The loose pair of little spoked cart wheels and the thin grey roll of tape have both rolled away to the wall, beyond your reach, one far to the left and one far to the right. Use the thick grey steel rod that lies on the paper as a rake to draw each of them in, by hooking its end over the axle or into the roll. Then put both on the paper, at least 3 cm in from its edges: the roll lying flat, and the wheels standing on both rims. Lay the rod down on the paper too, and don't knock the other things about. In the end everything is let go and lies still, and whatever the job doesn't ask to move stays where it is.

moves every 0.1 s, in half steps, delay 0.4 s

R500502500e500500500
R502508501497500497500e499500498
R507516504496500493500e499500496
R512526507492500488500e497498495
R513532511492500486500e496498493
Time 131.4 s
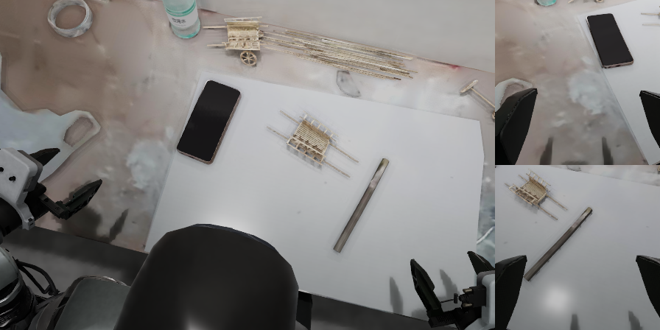C576 R568638249486558580599508512082e552634188 L434639283550556566581497442082e421639224

R514540515491500482500e496498493
R513546517490498480500e494498491
R510550520492496477500e491498490
R508552521496496476500e491498488
R500554525498496476500e488498487
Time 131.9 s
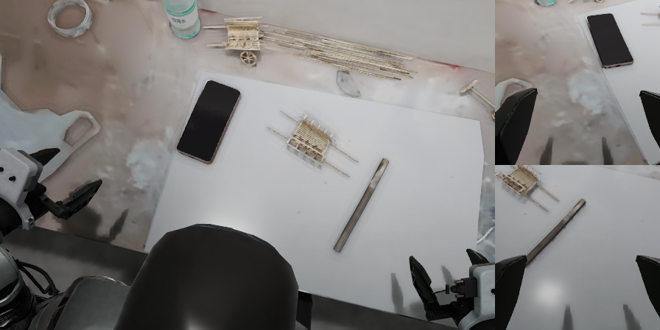C576 R570643250491562578599501510082e551634187 L434639283550556566581497442082e421639224

R495552528502494477500e488498487
R486550531506494478500e488496487
R475548530511494480500e485496483
R462544529514496484500e483496484
R456538529519498487500e483496484
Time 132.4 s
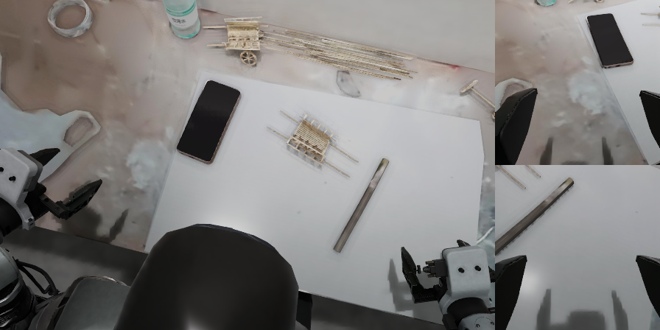C576 R572655254501567574598486512082e549633185 L434639283550556566581497442082e421639224

R445532525523500492500e483494484
R439524521526502497500e481494484
R436516515527506501500e481494484
R434508510529512507500e481494484
R434502501528516511500e481492484
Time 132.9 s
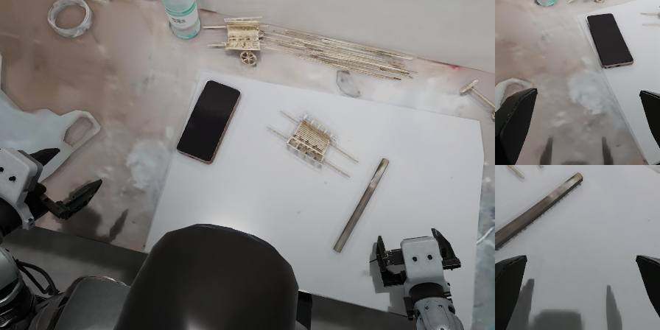C576 R567665259509561579595472511082e545632181 L434639283550556566581497442082e421639224

R436498493529518515500e479490483
R441492487527522515500e479490485
R445488482524526518500e479490485
R451486478522528521500e482490486
R456488475519528524500e482490488
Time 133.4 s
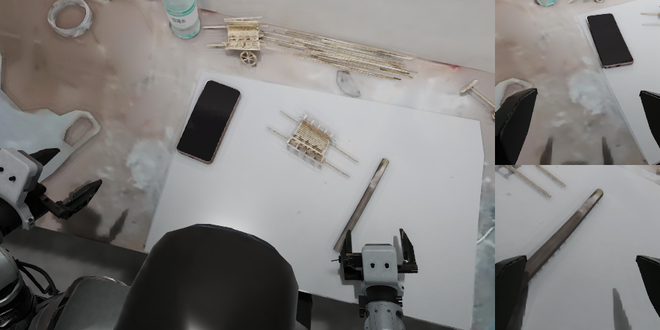C576 R555670261516546587596473497082e541630178 L434639283550556566581497442082e421639224

R463488471516526522500e484490488
R469490471512526522500e485490490
R474490472509524518500e487492491
R475492478507520517500e490494492
R480494480506514515500e492494494
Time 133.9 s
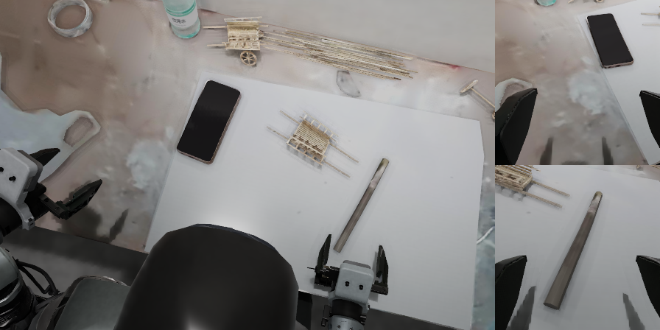C576 R546669256529536589596486474082e538628175 L434639283550556566581497442082e421639224

R484494488505510511500e493496496
R490496492502504508500e495496497
R491496498
R492496500
R492496500
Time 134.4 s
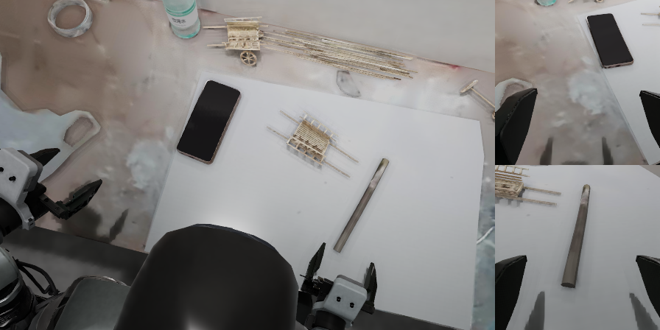C576 R542668250539534585591497459082e536627173 L434639283550556566581497442082e421639224

R492496500
R494498500
R496498501
hold
hold
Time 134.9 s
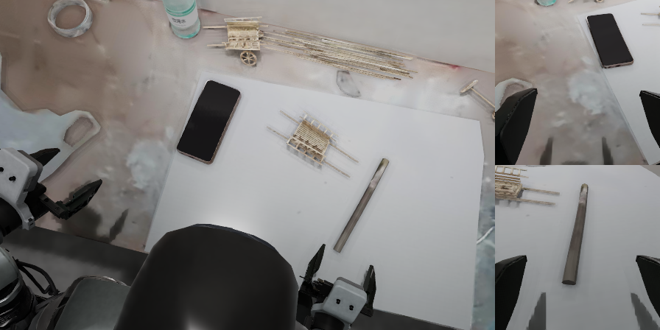C576 R542667250540535585591498458082e535626173 L434639283550556566581497442082e421639224

hold
hold
R503516510500504500461
R506530521500506500461
R508546529499508498475
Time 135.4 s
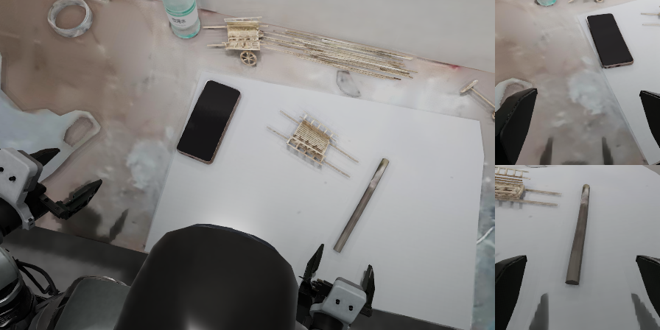C576 R541667250539535585591500458082e535627173 L434639283550556566581497442082e421639224

R510556528498508499494
R508550521498506499500
R508542512
R506530507
R506526507
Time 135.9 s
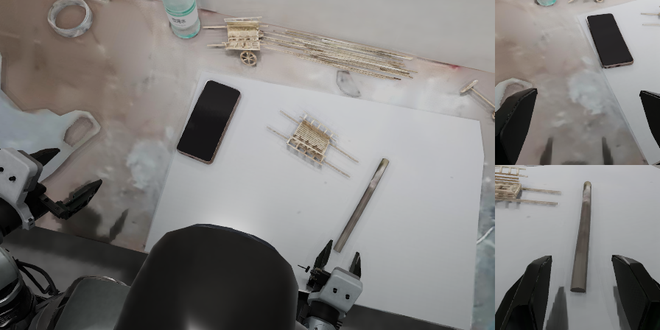C576 R542672254542534584590501455044e534632176 L434639283550556566581497442082e421639224

R505516503500502500460
R505506503500502500460
R502506499498500499471
R500506500498498499488
R500506500498500499488
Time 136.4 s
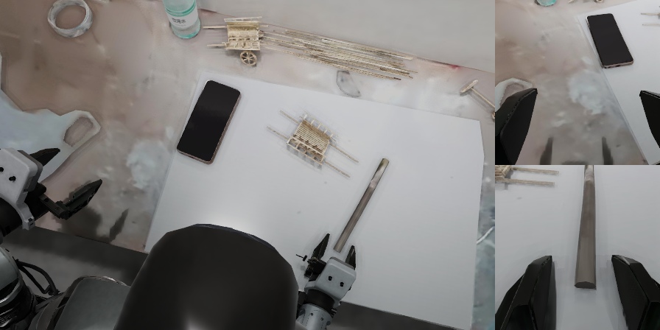C576 R543679257543535583589500454037e532638180 L434639283550556566581497442082e421639224

R500506500498500501488
R502506499
R499506498
R499504498
R499504498
R504486501499496490490
R511466501501494479490
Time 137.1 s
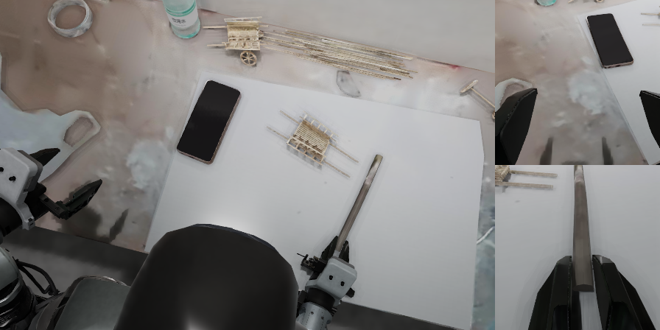C576 R543679257544534583588501453014e532638181 L434639283550556566581497442082e421639224

R532434512501494465490
R551402528503494458490
R583400554499500467490
R606418569490508480490
R622438577484516494490
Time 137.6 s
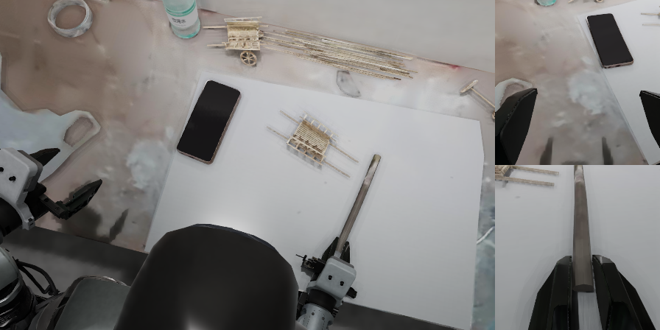C576 R544678257543534583590493456014e534638181 L434639283550556566581497442082e421639224

R626446574481518497490
R629452571479518499490
R630454568477518498490
R626460559479520499490
R619464551481520499490
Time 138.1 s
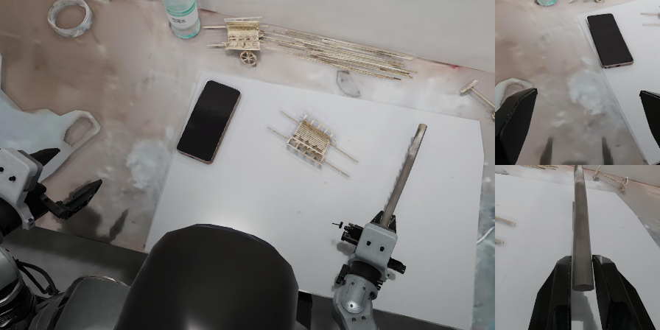C576 R563664269551534579586473457014e545638188 L434639283550556566581497442082e421639224

R591468539487516499490
R572470528493512498490
R542476516501508498490
R523474510505506497490
R513472511509502495490
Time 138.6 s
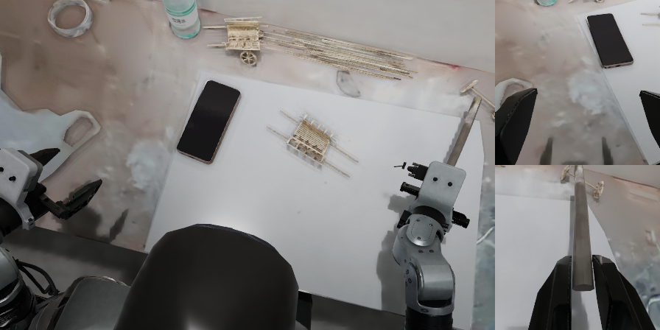C576 R587657284557547567582465455014e558638210 L434639283550556566581497442082e421639224

R511468511511502495490
R511468511511502495490
R511466511513502494490
R511470509511502495490
R508478508507502496490
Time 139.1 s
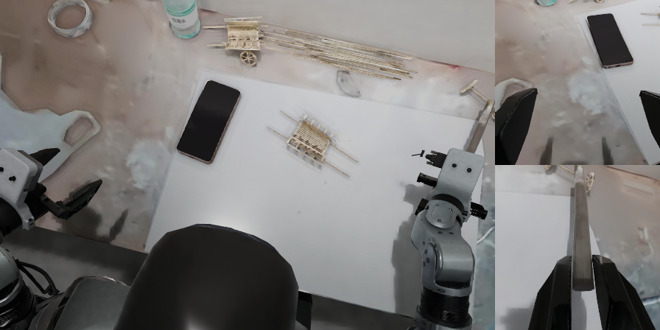C576 R592658286559553562581463455014e561636216 L434639283550556566581497442082e421639224

R505488503
R502494501
hold
hold
hold
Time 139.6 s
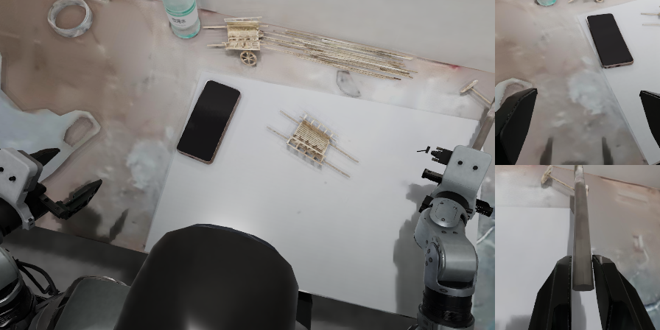C576 R593655287560548564580464452014e561635216 L434639283550556566581497442082e421639224

hold
R512494513491496496490
R522488527480490495490
R539488543461484494490
R549492551447482494490
R550510538446486492490
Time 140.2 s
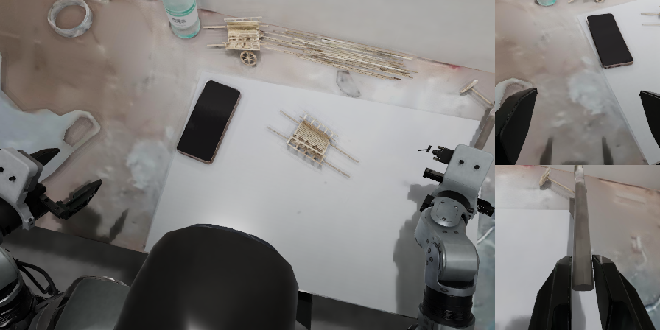C576 R594654288560548564580463452014e562634218 L434639283550556566581497442082e421639224

R541548514447490496490
R527566501460494498490
R519554503470494496490
R498542484481494499490
R485520467492492500490
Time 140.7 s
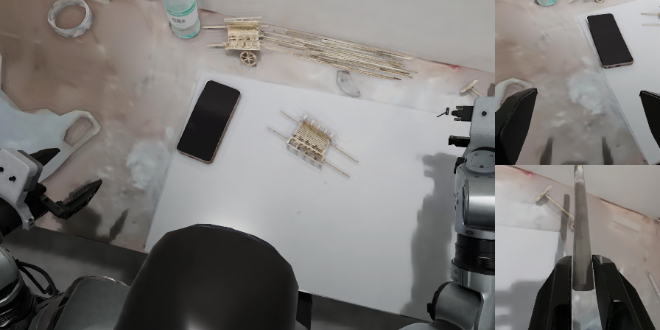C576 R601647300556560558582448475014e567619232 L434639283550556566581497442082e421639224

R462508450501488504490
R446500446504486507490
R444494439506486507490
R440494440506484509490
R444492445507484511490
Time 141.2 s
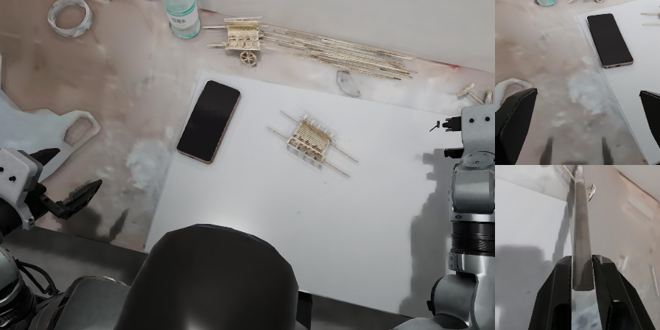C576 R603657295554568549581443488014e566618233 L434639283550556566581497442082e421639224

R445492449507484511490
R454492459506486509490
R461494465506488509490
R470494473506492507490
R475494478505492505490
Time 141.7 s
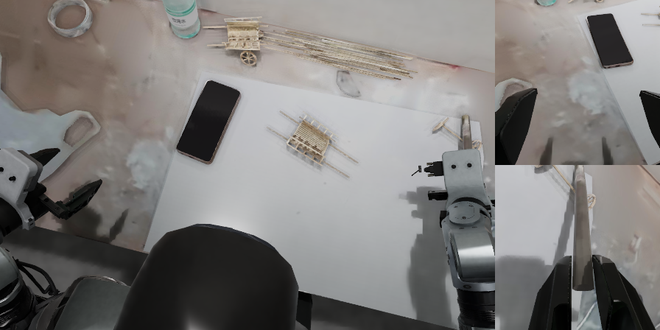C576 R593658280547569555584446496014e570619215 L434639283550556566581497442082e421639224

R484490488515498508490
R493486496526506512490
R498476501543512520490
R502468499552516525490
R506466498547514522490
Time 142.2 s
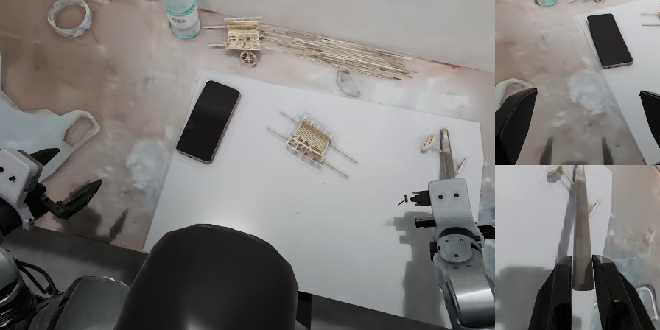C576 R586658272540569560586450501014e568618203 L434639283550556566581497442082e421639224

R504470501536510517490
R504480501519506509490
R502494499508502506490
hold
R501504496
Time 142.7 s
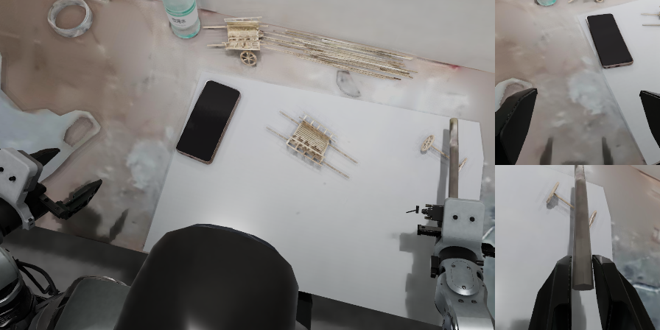C576 R585654270536556575592466481014e563623193 L434639283550556566581497442082e421639224

R502506493
R502506493
R501504496
R501504498
hold
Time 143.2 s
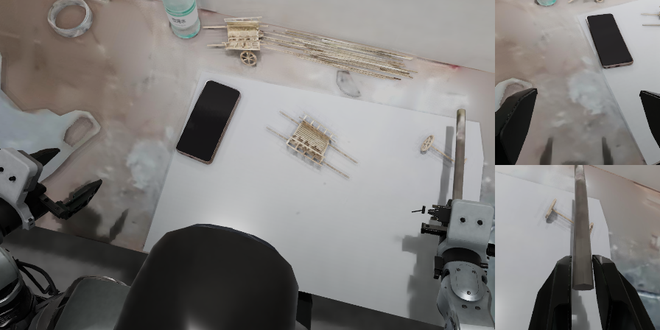C576 R585652271535552578593469479014e562624192 L434639283550556566581497442082e421639224

hold
hold
hold
R482502501503492503490
R466504503506482509490
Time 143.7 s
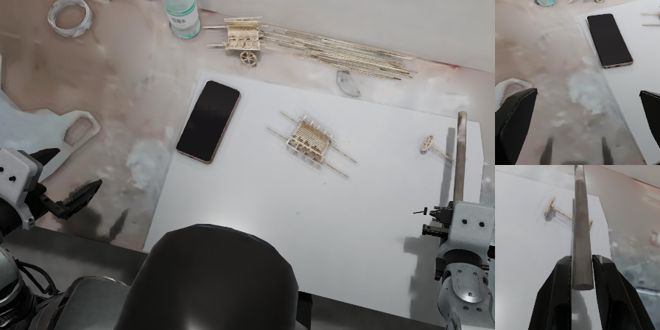C576 R585652270535553577593471478014e561624191 L434639283550556566581497442082e421639224

R436504509514466515490
R415504515522452519490
R395506516525442524490 Le494488485
R388508516528438526490 Le493486483
R384512507524434527490
R382518501521432525490 L501496502
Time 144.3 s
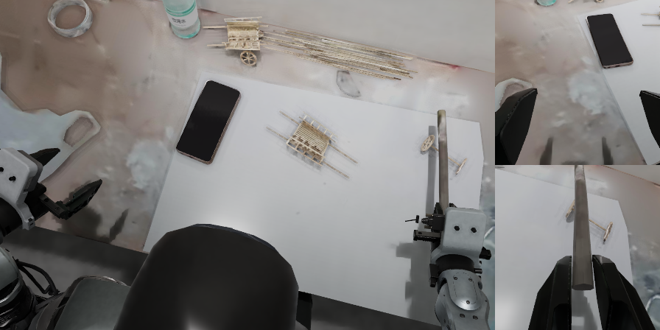C576 R578654271521551583597479489014e559625189 L434639283550556566581497442082e420639224

R384524486516428521490
R387532473512426515490
R394540452505426509490 L517512502502510501460e501492479
R399544440501424504490 L537526500505520503460e507498473
R404548429496424499490 L577548502509542502472
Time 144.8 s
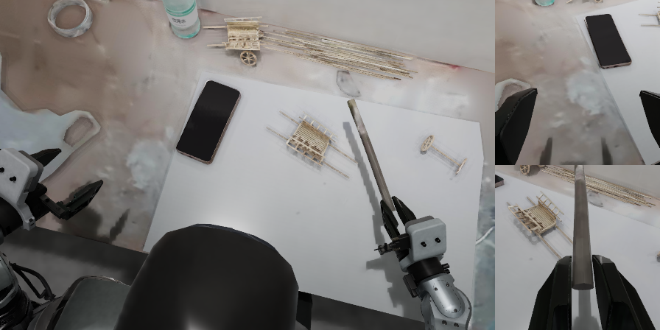C576 R555656273471534590595496532014e556629188 L434639283550556566581497441082e420637222

R407550426495424497490 L603564505514554505492
R416550427493430498490 L620578501516566506500
R423546432493436498490 L626584497519572507500
R439540444493450498490 L616582477514576498500
R453532457495462497490 L605580459509578494500
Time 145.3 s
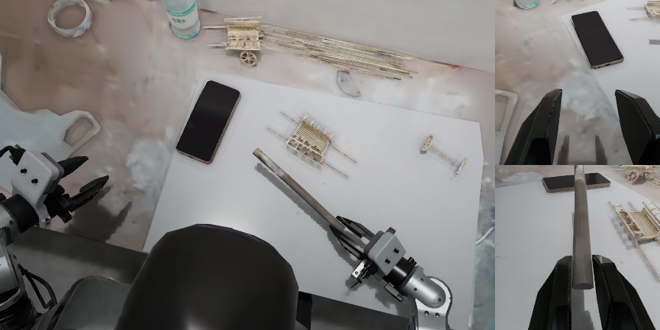C576 R534664263426529561563498577014e555634193 L442644284559555560571500430041e422638219

R467534472495476497490 L581568430498576484500
R476536480495484497490 L563556412492576477500
R484538488496490499490e501508520 L545544407487568475500e490494515
R491538490495494497490e503506520 L538538409487562475500e487494522
R494526491496496499526 L531522430490548478500
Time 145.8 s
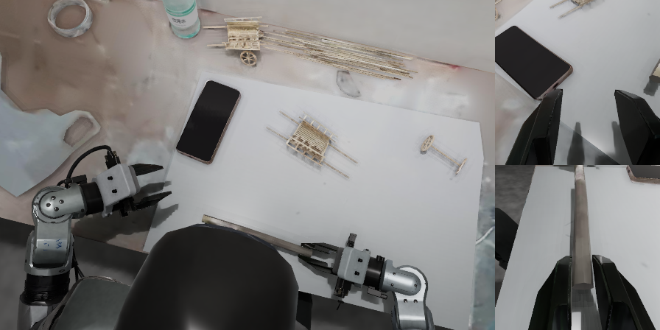C576 R521673252410534528529499596014e555637198 L465661280582550527526509404041e425643221

R492512494498498501526 L526514450492534479500
R493504496499498502519 L515504473497518488500
R493502496 L508498485498508492500e493494506
R493502496 L507494494e490492503
R493502496 L508494498
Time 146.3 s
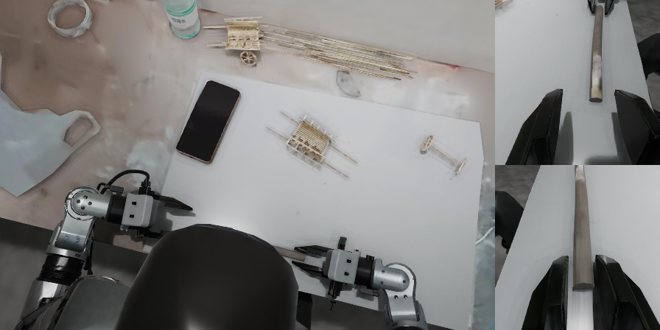C576 R520679250410537523524500597027e555639201 L473671263591538483482500402041e424643225

R493502498 L508494500498498494500
R495502497 L506494500
L504494499
L504496499
hold
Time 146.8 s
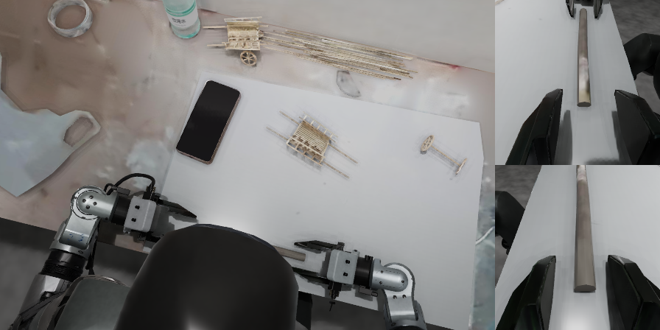C576 R519679250409536522523500597038e555639201 L474671260591535477475500403041e424643226

hold
hold
hold
R515482496 L516516498
R529464492 L533532493
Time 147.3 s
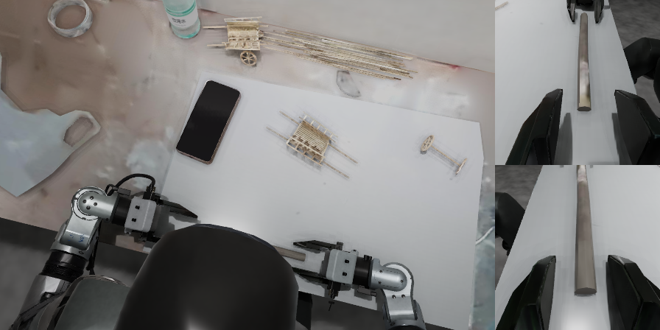C576 R519679250409536522524500597038e555638201 L474671260591534477476499403041e424643226

R563432495502512499500 L535544491
R586406506506524498500 L528544490501504504500e503506518
R600404516507544496500e538406457 L517540493e496498522
R599412529509556494500e524408458 L510538491
R580432534511550495500 L507524494498500499460
R559444536513538494500 L501514496498500501460
R535464528511520495500 L498508494499502502474e491494506
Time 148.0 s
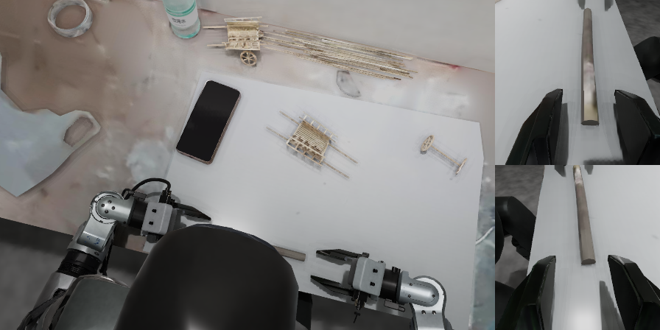C576 R530671246412539528533505594038e560630195 L480677260591534477476500403041e427645227

R519476518509508495500 L497508497499500502487e489492507
R510484514508502498500 L497508497497500503487
R507488511506500498500 L497508497497500503487
R506490509506500498500 L494490502505502497490
R506490507505500497500 L493472504513504488490
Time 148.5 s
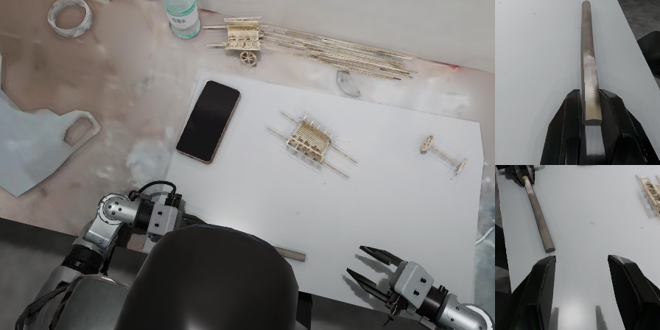C576 R543661249425542552558504581038e563617189 L481679259592532477475501403014e426645229

R506492507 L486442518529504478490
R503494505 L486414533543502468490
R501496502 L490424561552482478490e482482503
L495442582555462487490e490490494
L499462596553448498490
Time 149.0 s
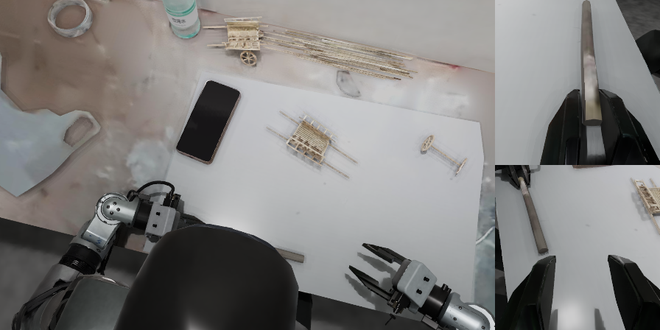C576 R544660250426541553559502581038e563617189 L480678259592531477474504403014e425645230

L500470599552444502490
L491474596548442508490
L482476594542440509490
L461476587534436510490
L445474581525432508490
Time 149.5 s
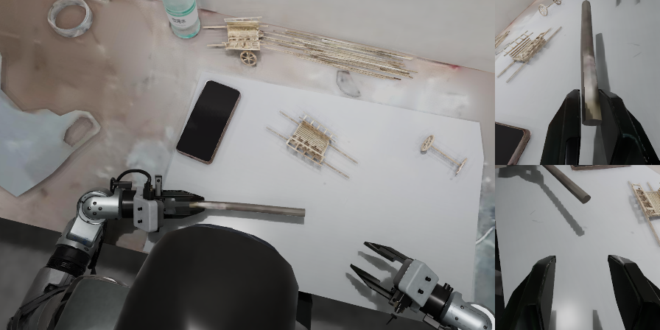C576 R544660250426541553558500581038e563617189 L479667274596526508497538408014e424643228

L423474568514430507490
L410472559508430506490
L396472553501430504490
L393470548497430503490
L391470548494430502490e528514495
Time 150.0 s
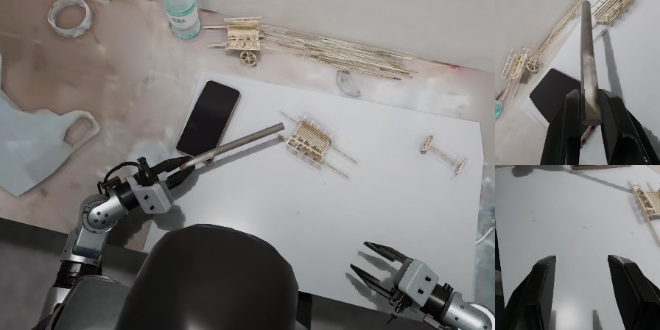C576 R544660250426541553558500581038e563617189 L472665293578525558536558427014e430646221

L393472548494428502490e528522513
L391472556492428502490
L396472559492428502490
L397474569490428503490
L401476577488428503490
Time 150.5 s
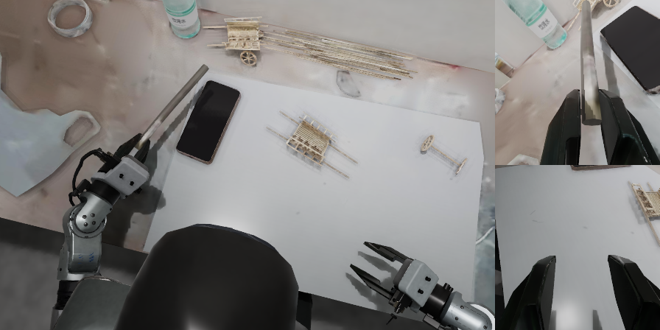C576 R544660250426541553558500581038e563617189 L449662304536531588568556452014e434648217

L408480575487432506490
L416490566486436504490
L438492546489452505490
L453494533493466506490
L476490517498484507490
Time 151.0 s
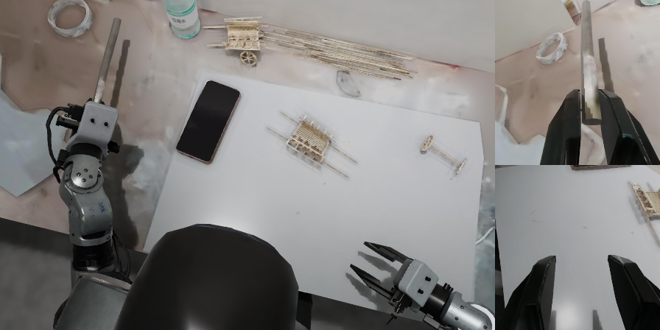C576 R544660250426541553558500581038e563617189 L428657320487538592585552490014e439653235

L489484513502494506490
L496478509506500507490
L501474510508502506490
L501474510508502506490
L501474512508502506490
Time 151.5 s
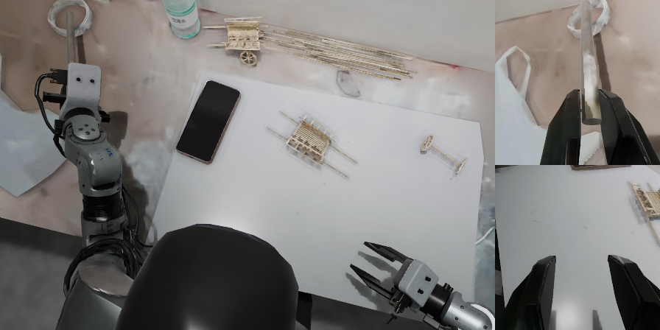C576 R544660250426541553558500581038e563617189 L418658328462547580585553510014e442651252

L503478510507502504490
L502484508505502503490
L501492502
hold
hold
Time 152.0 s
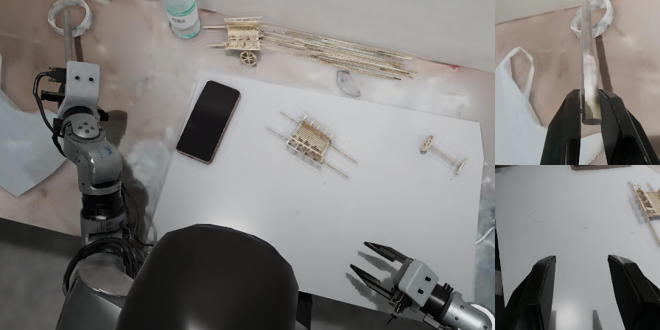C576 R544660250426541553558500581038e563617189 L417657328461545580584554511014e441650253

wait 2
L492492508491504505490
L486482516482510511490
L471472531462516521490
L462468537447522527490
L459472538443522528490
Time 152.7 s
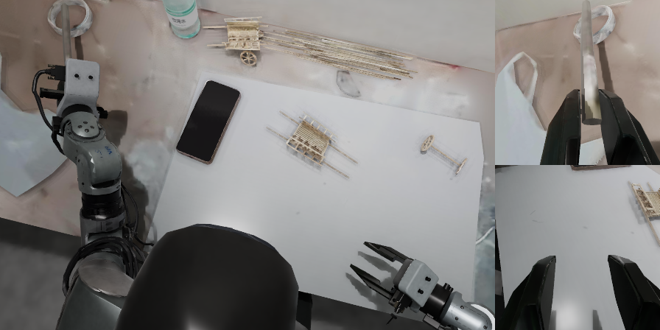C576 R544660250426541553558500581038e563617189 L417655329461543581583555511014e440648254

L469498531441522520490
L475518523453516517490
L481536515461512515490
L488552509470510512490
L488544509476508513490
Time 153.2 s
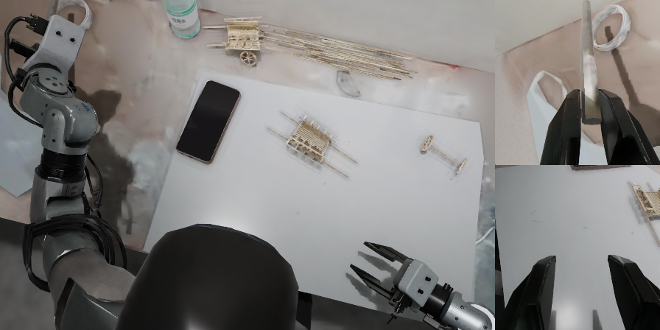C576 R544660250426541553558500581038e563617189 L410644338462556574570570482014e429633265

L491530505488504508490
L494514502495500503490
L504502482498506501490
L513498463496514501490
L529492447496524501490
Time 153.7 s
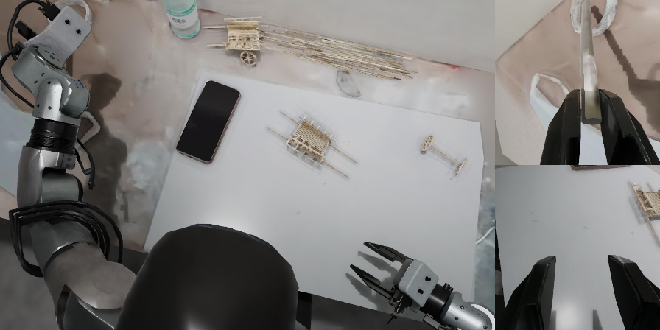C576 R544660250426541553558500581038e563617189 L408650341462569562558570459014e429625269

L540482441498528499490
L541484439497532497490
L538478440497536497490
L530480444497538497490
L526480450497538497490
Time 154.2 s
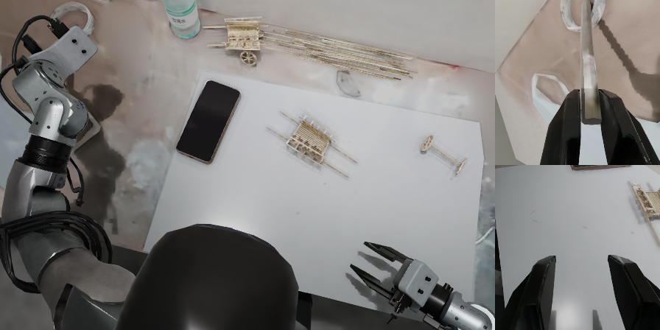C576 R544660250426541553558500581038e563617189 L409652334465570563549571449014e424626263

L523478454499538496490
L521478455499538498490
L519480455502538499490
L517482456502538501490
L515482457503538503490
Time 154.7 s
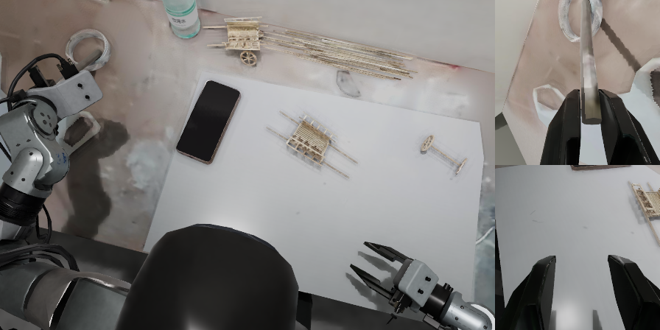C576 R544659250426541553558500581038e563617189 L414650320480572567530569434014e414624247

L515484455505538503490
L510488462504532501490
L507486471506526500490
L500486484504508491490
L491486488503490481490
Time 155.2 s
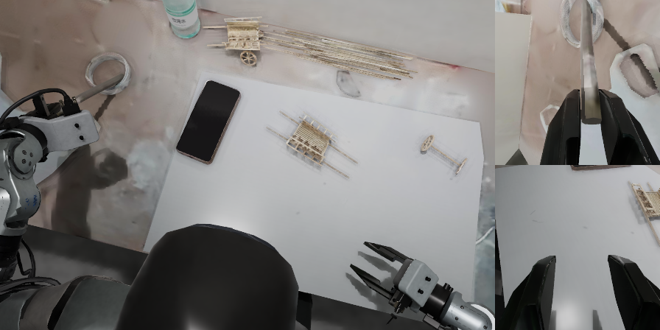C576 R544659250426541553558500581038e563617189 L419649310499573568507568427014e412625234

L485486490502476462490
L482486486502466448490
L483494484499464436490
L480506480498464430490
L480514480495468427490
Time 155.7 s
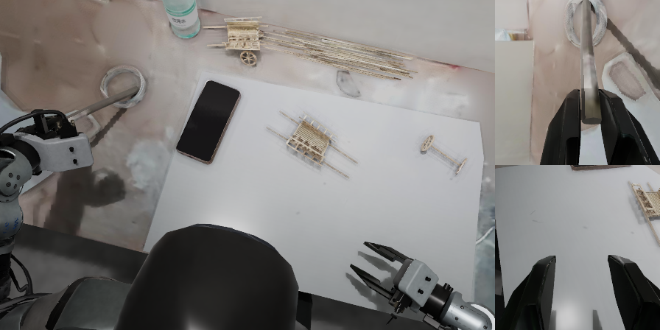C576 R544659250426541553558500581038e563617189 L421648305511571569502570428014e413627227

L478520479494468425490
L480518480493470429490
L482518480495472435490
L483512484497478449490
L486508487498484463490
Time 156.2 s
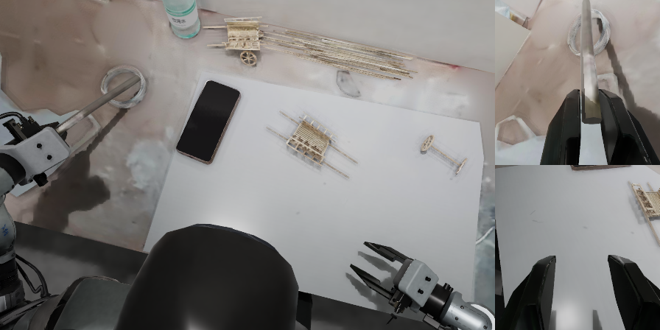C576 R544659250426541553558500581038e563617189 L420649302527563573548557433014e417634224

L487502491499490480490
L490500492499494488490
L490498494498496494490
L492498494498496494490
L492496494499496496490
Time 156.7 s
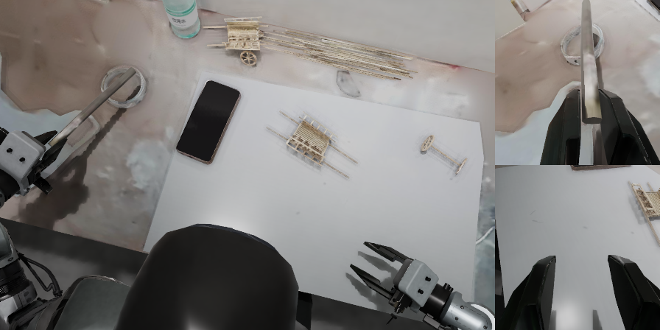C576 R544659250426541553558500581038e563617189 L419652300538553576574532441014e421639224

L493496496
L493498496
L495498497
hold
hold
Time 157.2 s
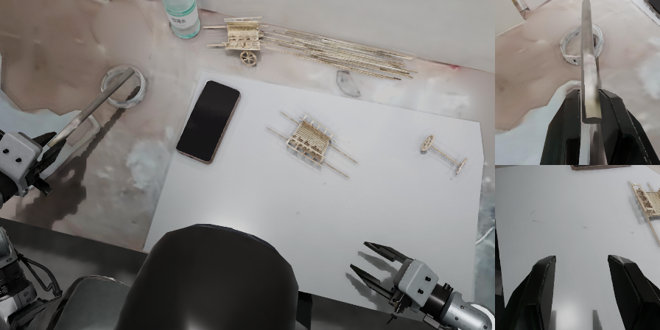C576 R544659250426541553558500581038e563617189 L418652299539552576576529442014e421639223

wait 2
L518508489499508496490
L535514476498518492490
L568526455494534487490
L591536440493548483490
L613542426490558480490
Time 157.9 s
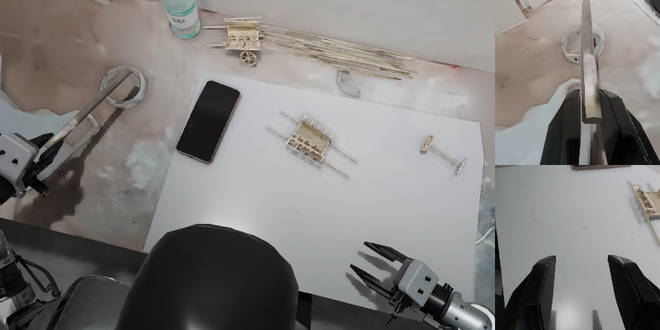C576 R544659250426541553558500581038e563617189 L418652299539552576576529442014e421639223

L620544422492562477490
L625546417489564476490
L626546416491566475490e507498481
L622548413489564476490e501494489
L620546414489564476490
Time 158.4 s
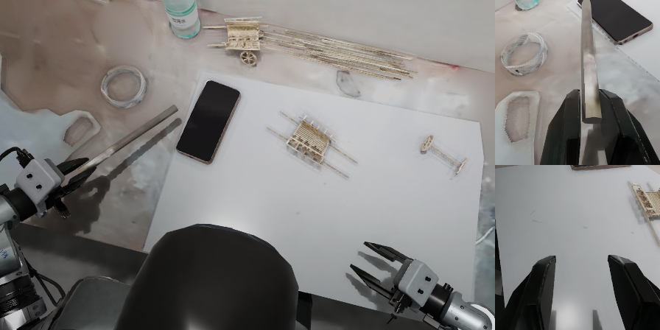C576 R544659250426541553558500581038e563617189 L433658287564550559559517421014e424640218

L603538429492552477490
L585536438491544484490
L563534450493532489490e497502511
L549528460494526491490e489496513
L536530472495518495490
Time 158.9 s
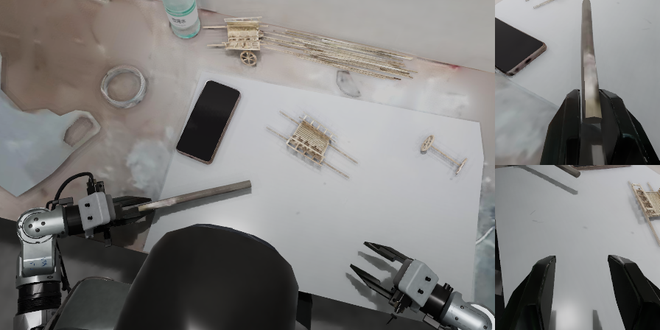C576 R544659250426541553558500581038e563617189 L458668270590540520519505402014e426641215

L530530481497510497490
L519536487499506502490
L511540489497504505490e492498515
L508528492499504502525e487494514
L508514492498504501525
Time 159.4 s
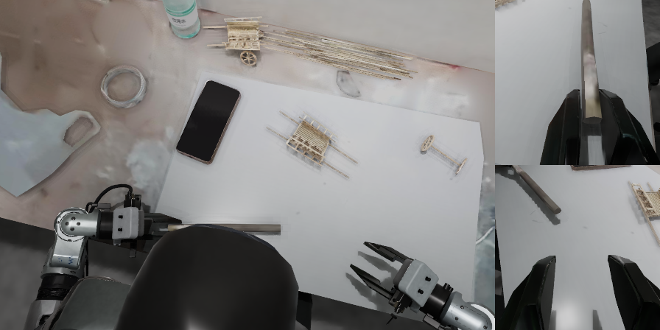C576 R544659250426541553558500581038e563617189 L468674262594535499499501400014e426642218

L511504493497500497519
L509500495
L507500494
L507500494
L505500497
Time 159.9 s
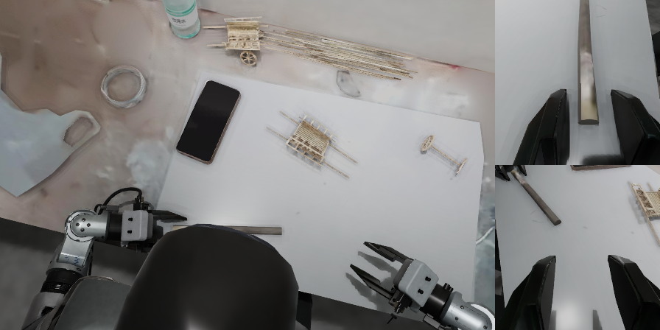C576 R544659250426541553558500581038e563617189 L469680261593538498497500400036e425643220

L505500497
hold
L496480499
L488458501
L474438534501482502500
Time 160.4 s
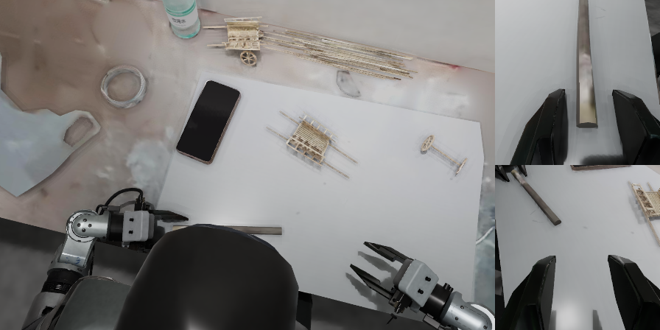C576 R544659250426541553558500581038e563617189 L470680260593537497497500400037e425642220

L467430569501464504500e466458497
L462444604501442504500e476470502
L461460623501430504500
L459474631499424504500
L457478632498424507500
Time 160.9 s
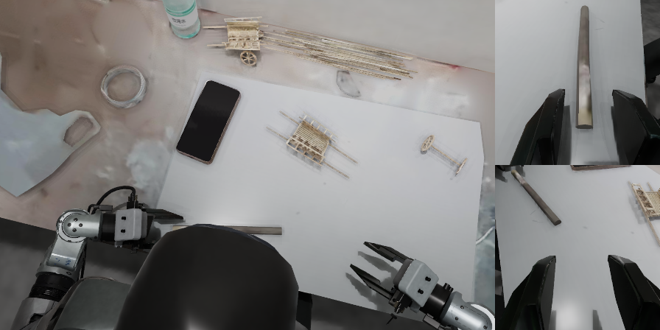C576 R544659250426541553558500581038e563617189 L467673262593538501502498400037e423639219

L454482628496424507500
L453486625494424508500
L454494620488424509500
L453500616484424510500
L452510606478426512500e537540591
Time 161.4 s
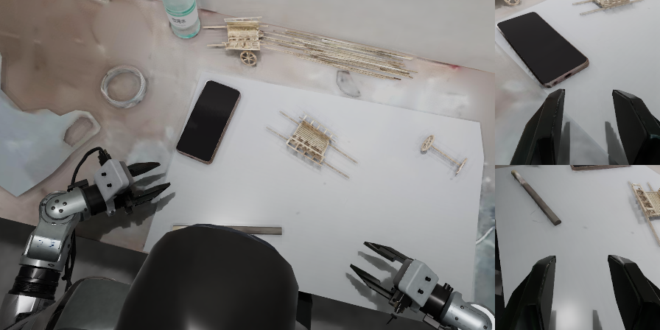C576 R544659250426541553558500581038e563617189 L460666289579541547552498414037e420637222

L452520598473428514500e553538606
L455532585468432513500
L454532577468436513500
L463528556476452511500
L471520539482466509500
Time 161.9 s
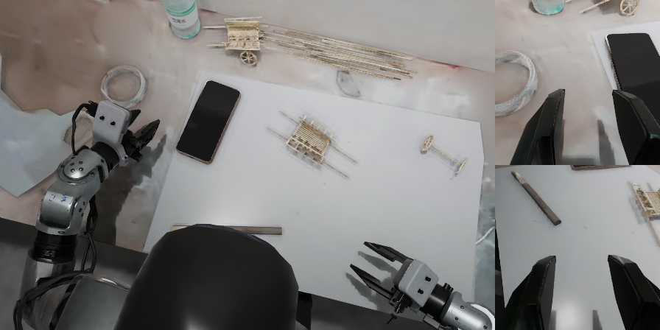C576 R544659250426541553558500581038e563617189 L452664316540550577590497456037e425644237

L476512519490482509500
L486502510497492505500
L493496506
L494490508
L496490507
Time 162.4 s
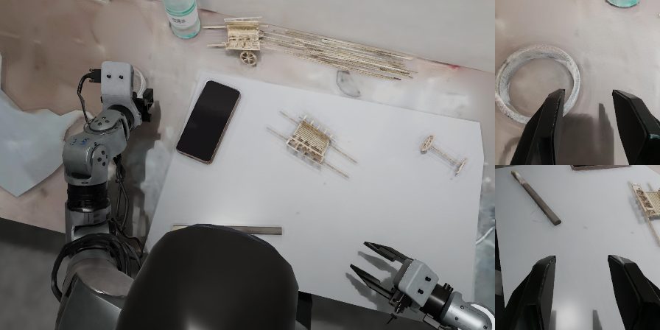C576 R544659250426541553558500581038e563617189 L446669330508565576600498491037e436647255

L496488509
L498490507
L497494505
L499496502
hold
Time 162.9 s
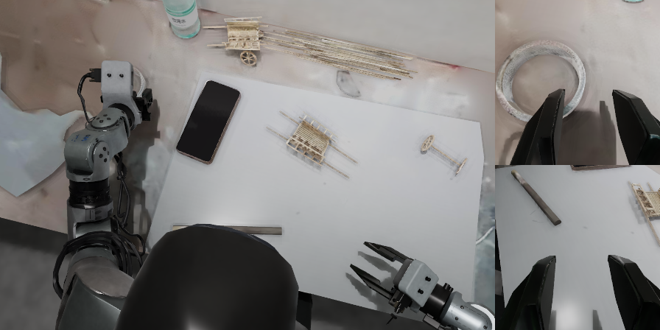C576 R544659250426541553558500581038e563617189 L445670330506566575600499493037e437647256

hold
hold
hold
L498512517
L498526532
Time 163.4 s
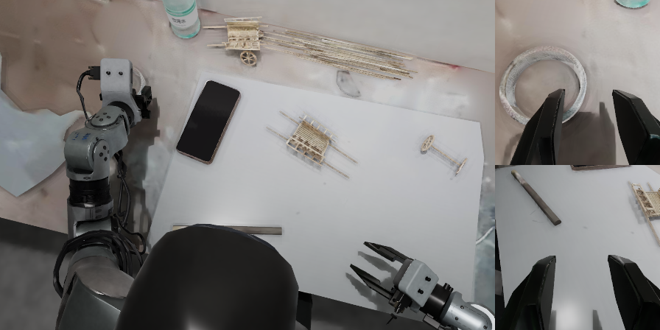C576 R544659250426541553558500581038e563617189 L445669331505565575600499493037e437646257

L500540537
L500548531
L499546521
L502542514
L503528505500500500463
L505512503499500498463
L504504501501500498477
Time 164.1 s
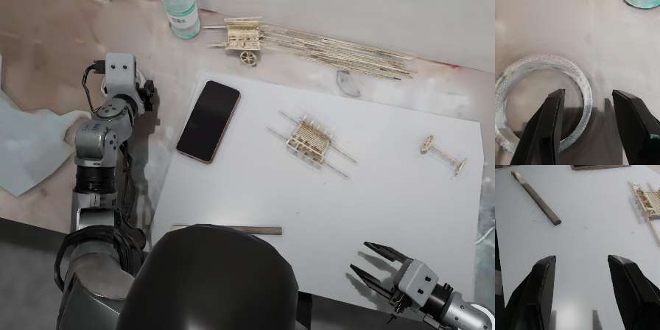C576 R544659250426541553558500581038e563617189 L444675337505566575600500494037e438645259

L504504501499500498490
L504502499500500500491
L504504499500500500491
L504504499
L504502499
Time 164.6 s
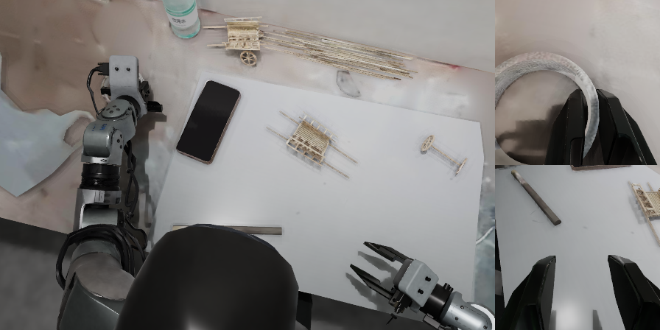C576 R544659250426541553558500581038e563617189 L444679338504565576600500495010e439645260

L501504498
L501504498
L502488493
L502474491
L501448487
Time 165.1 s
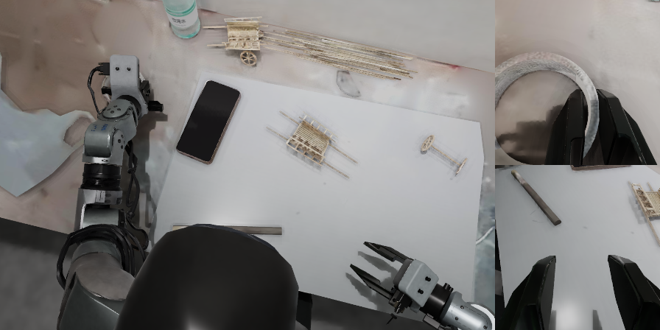C576 R544659250426541553558500581038e563617189 L445679338504565576600500495010e440645260

L497426490
L495430491
L498444494
L498464501
L497476503
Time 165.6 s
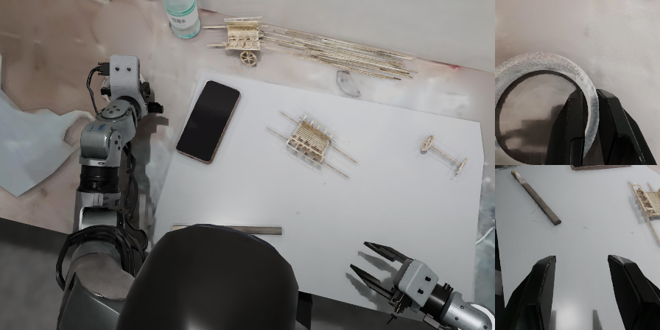C576 R544659250426541553558500581038e563617189 L445675336504566575600500494010e439646259

L497484505
L498486507
L498486507
L498486507
L497490505
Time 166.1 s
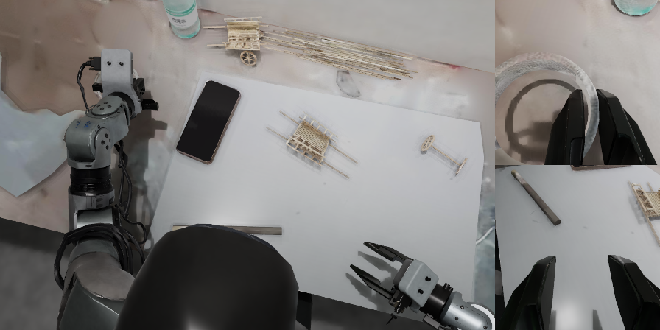C576 R544659250426541553558500581038e563617189 L445668334505567574600500494010e438645260

L499492504
L501494502
L501498502
hold
hold
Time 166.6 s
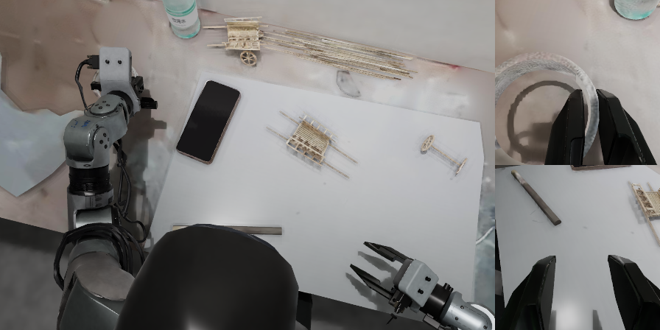C576 R544659250426541553558500581038e563617189 L445667335504566575600500494010e438644260

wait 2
L515502486498510501491
L528502472498522501491
L560500446498542501491
L582500428499556498491
L601498413501566498491
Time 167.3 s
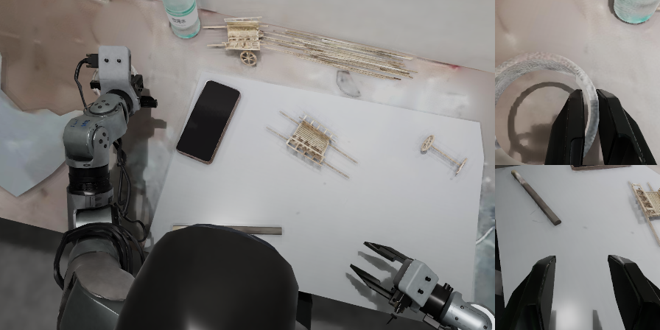C576 R544659250426541553558500581038e563617189 L445666335504565576600500494010e437644260

L609498406501572498491
L614496401501574498491
L612498395501574498491
L611502389499570496491
L608504388499568496491
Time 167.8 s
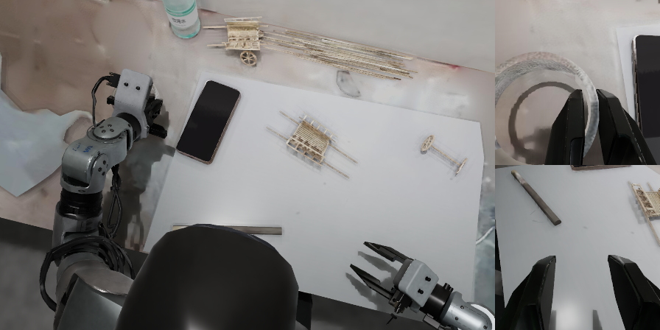C576 R544659250426541553558500581038e563617189 L458667321529566569592500461010e432645253

L605506384499566498491
L599510384500566500491
L592512388500560500491
L585514394498556501491
L566516416498544501491
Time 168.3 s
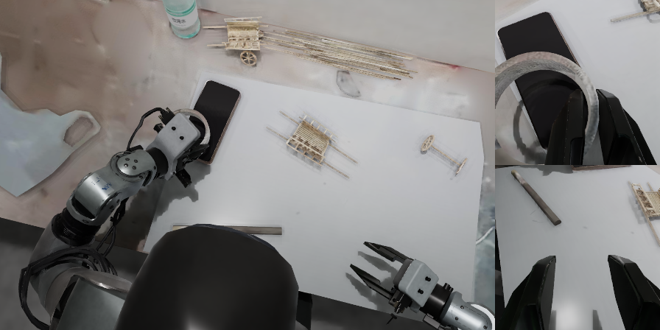C576 R544659250426541553558500581038e563617189 L481667298562565544559499419010e426643247

L550518433498534501491
L531524454498520501491
L524528467499514498491
L514538482498508499491
L506544492
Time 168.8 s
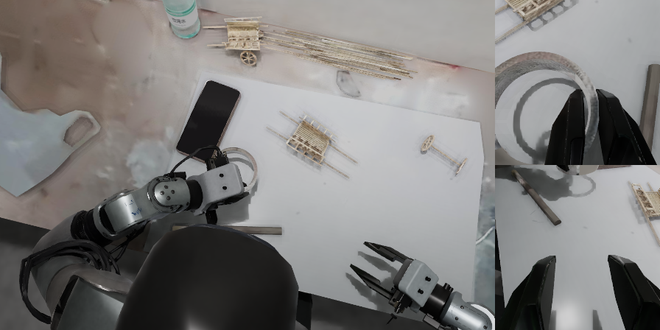C576 R544659250426541553558500581038e563617189 L499669277574565516521500402010e427643251

L503542497
L501540498
L501524498500500500521
L501512498500500500521
L501508496498498501516
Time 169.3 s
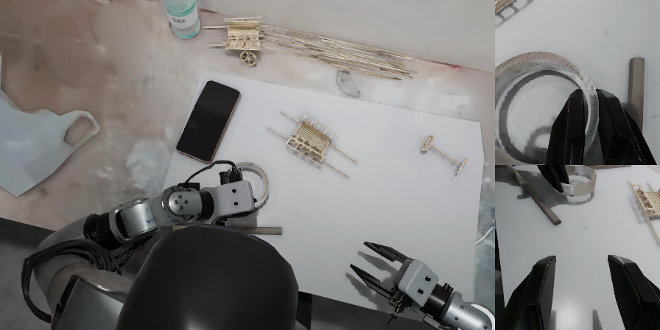C576 R544659250426541553558500581038e563617189 L503675272576565508512499401010e428644250

L501504496
L501504496
L499504496
hold
hold
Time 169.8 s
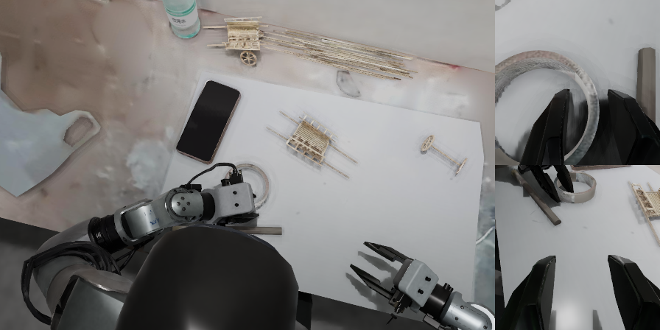C576 R544659250426541553558500581038e563617189 L503679272576565508512499401030e428644249

hold
L500480500
L500462500
L476438494501502496515
L448426491500502492515
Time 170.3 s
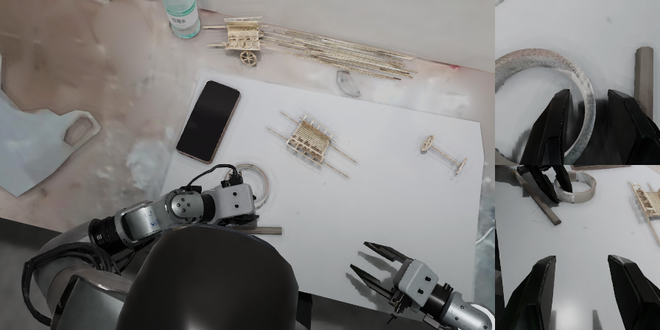C576 R544659250426541553558500581038e563617189 L503679272576565508512499401030e428644249

L425428489500502485508
L422432488502502479500
L439444498507500479500
L460452507510502483500
L484466510509502489500
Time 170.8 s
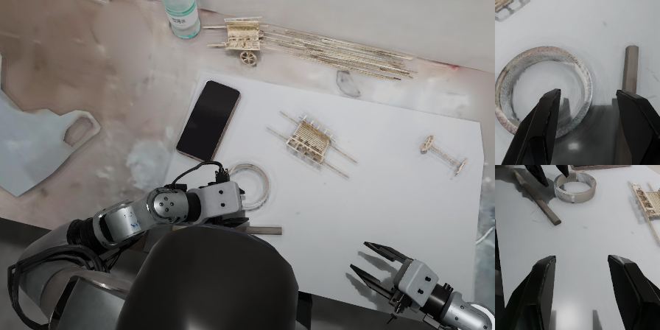C576 R544659250426541553558500581038e563617189 L496671271576564509513498401044e423640246

L491484506505500497500
L499494502
hold
hold
hold
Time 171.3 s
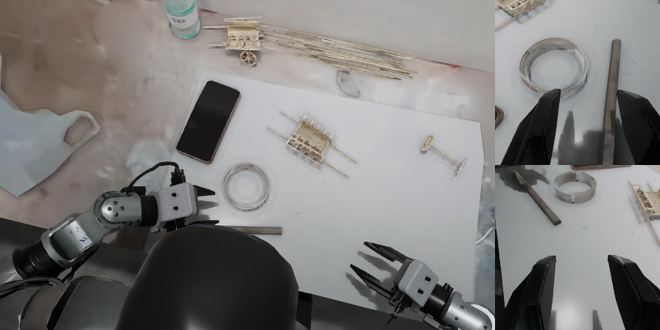C576 R544659250426541553558500581038e563617189 L485662270582556510513499401044e414629234

hold
hold
hold
hold
hold
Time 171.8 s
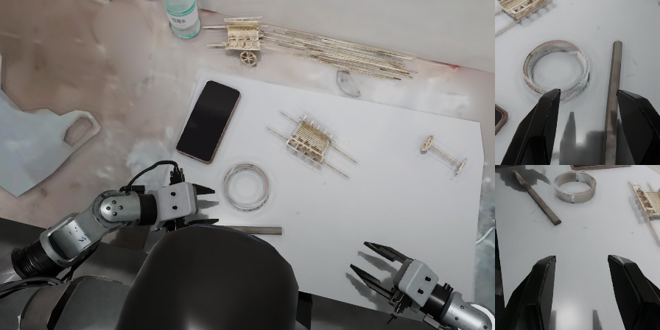C576 R544659250426541553558500581038e563617189 L485662270582556511513500401044e413628234

hold
hold
hold
hold
hold
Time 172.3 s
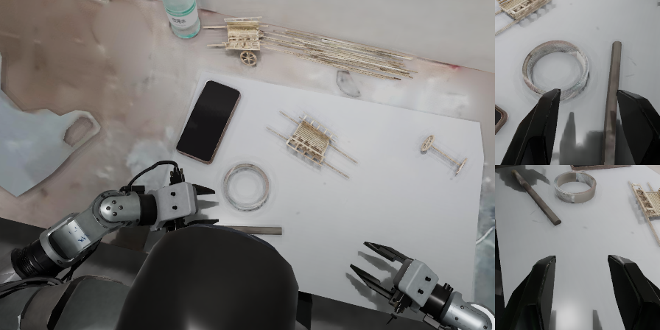C576 R544659250426541553558500581038e563617189 L485662270582556510513500401044e413628234

hold
hold
hold
hold
hold
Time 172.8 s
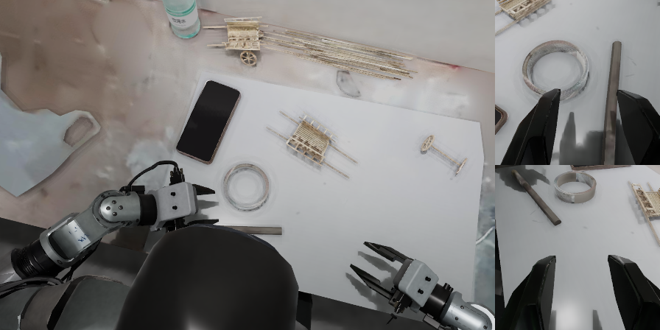C576 R544659250426541553558500581038e563617189 L485662270582556510513500401044e413628234

done
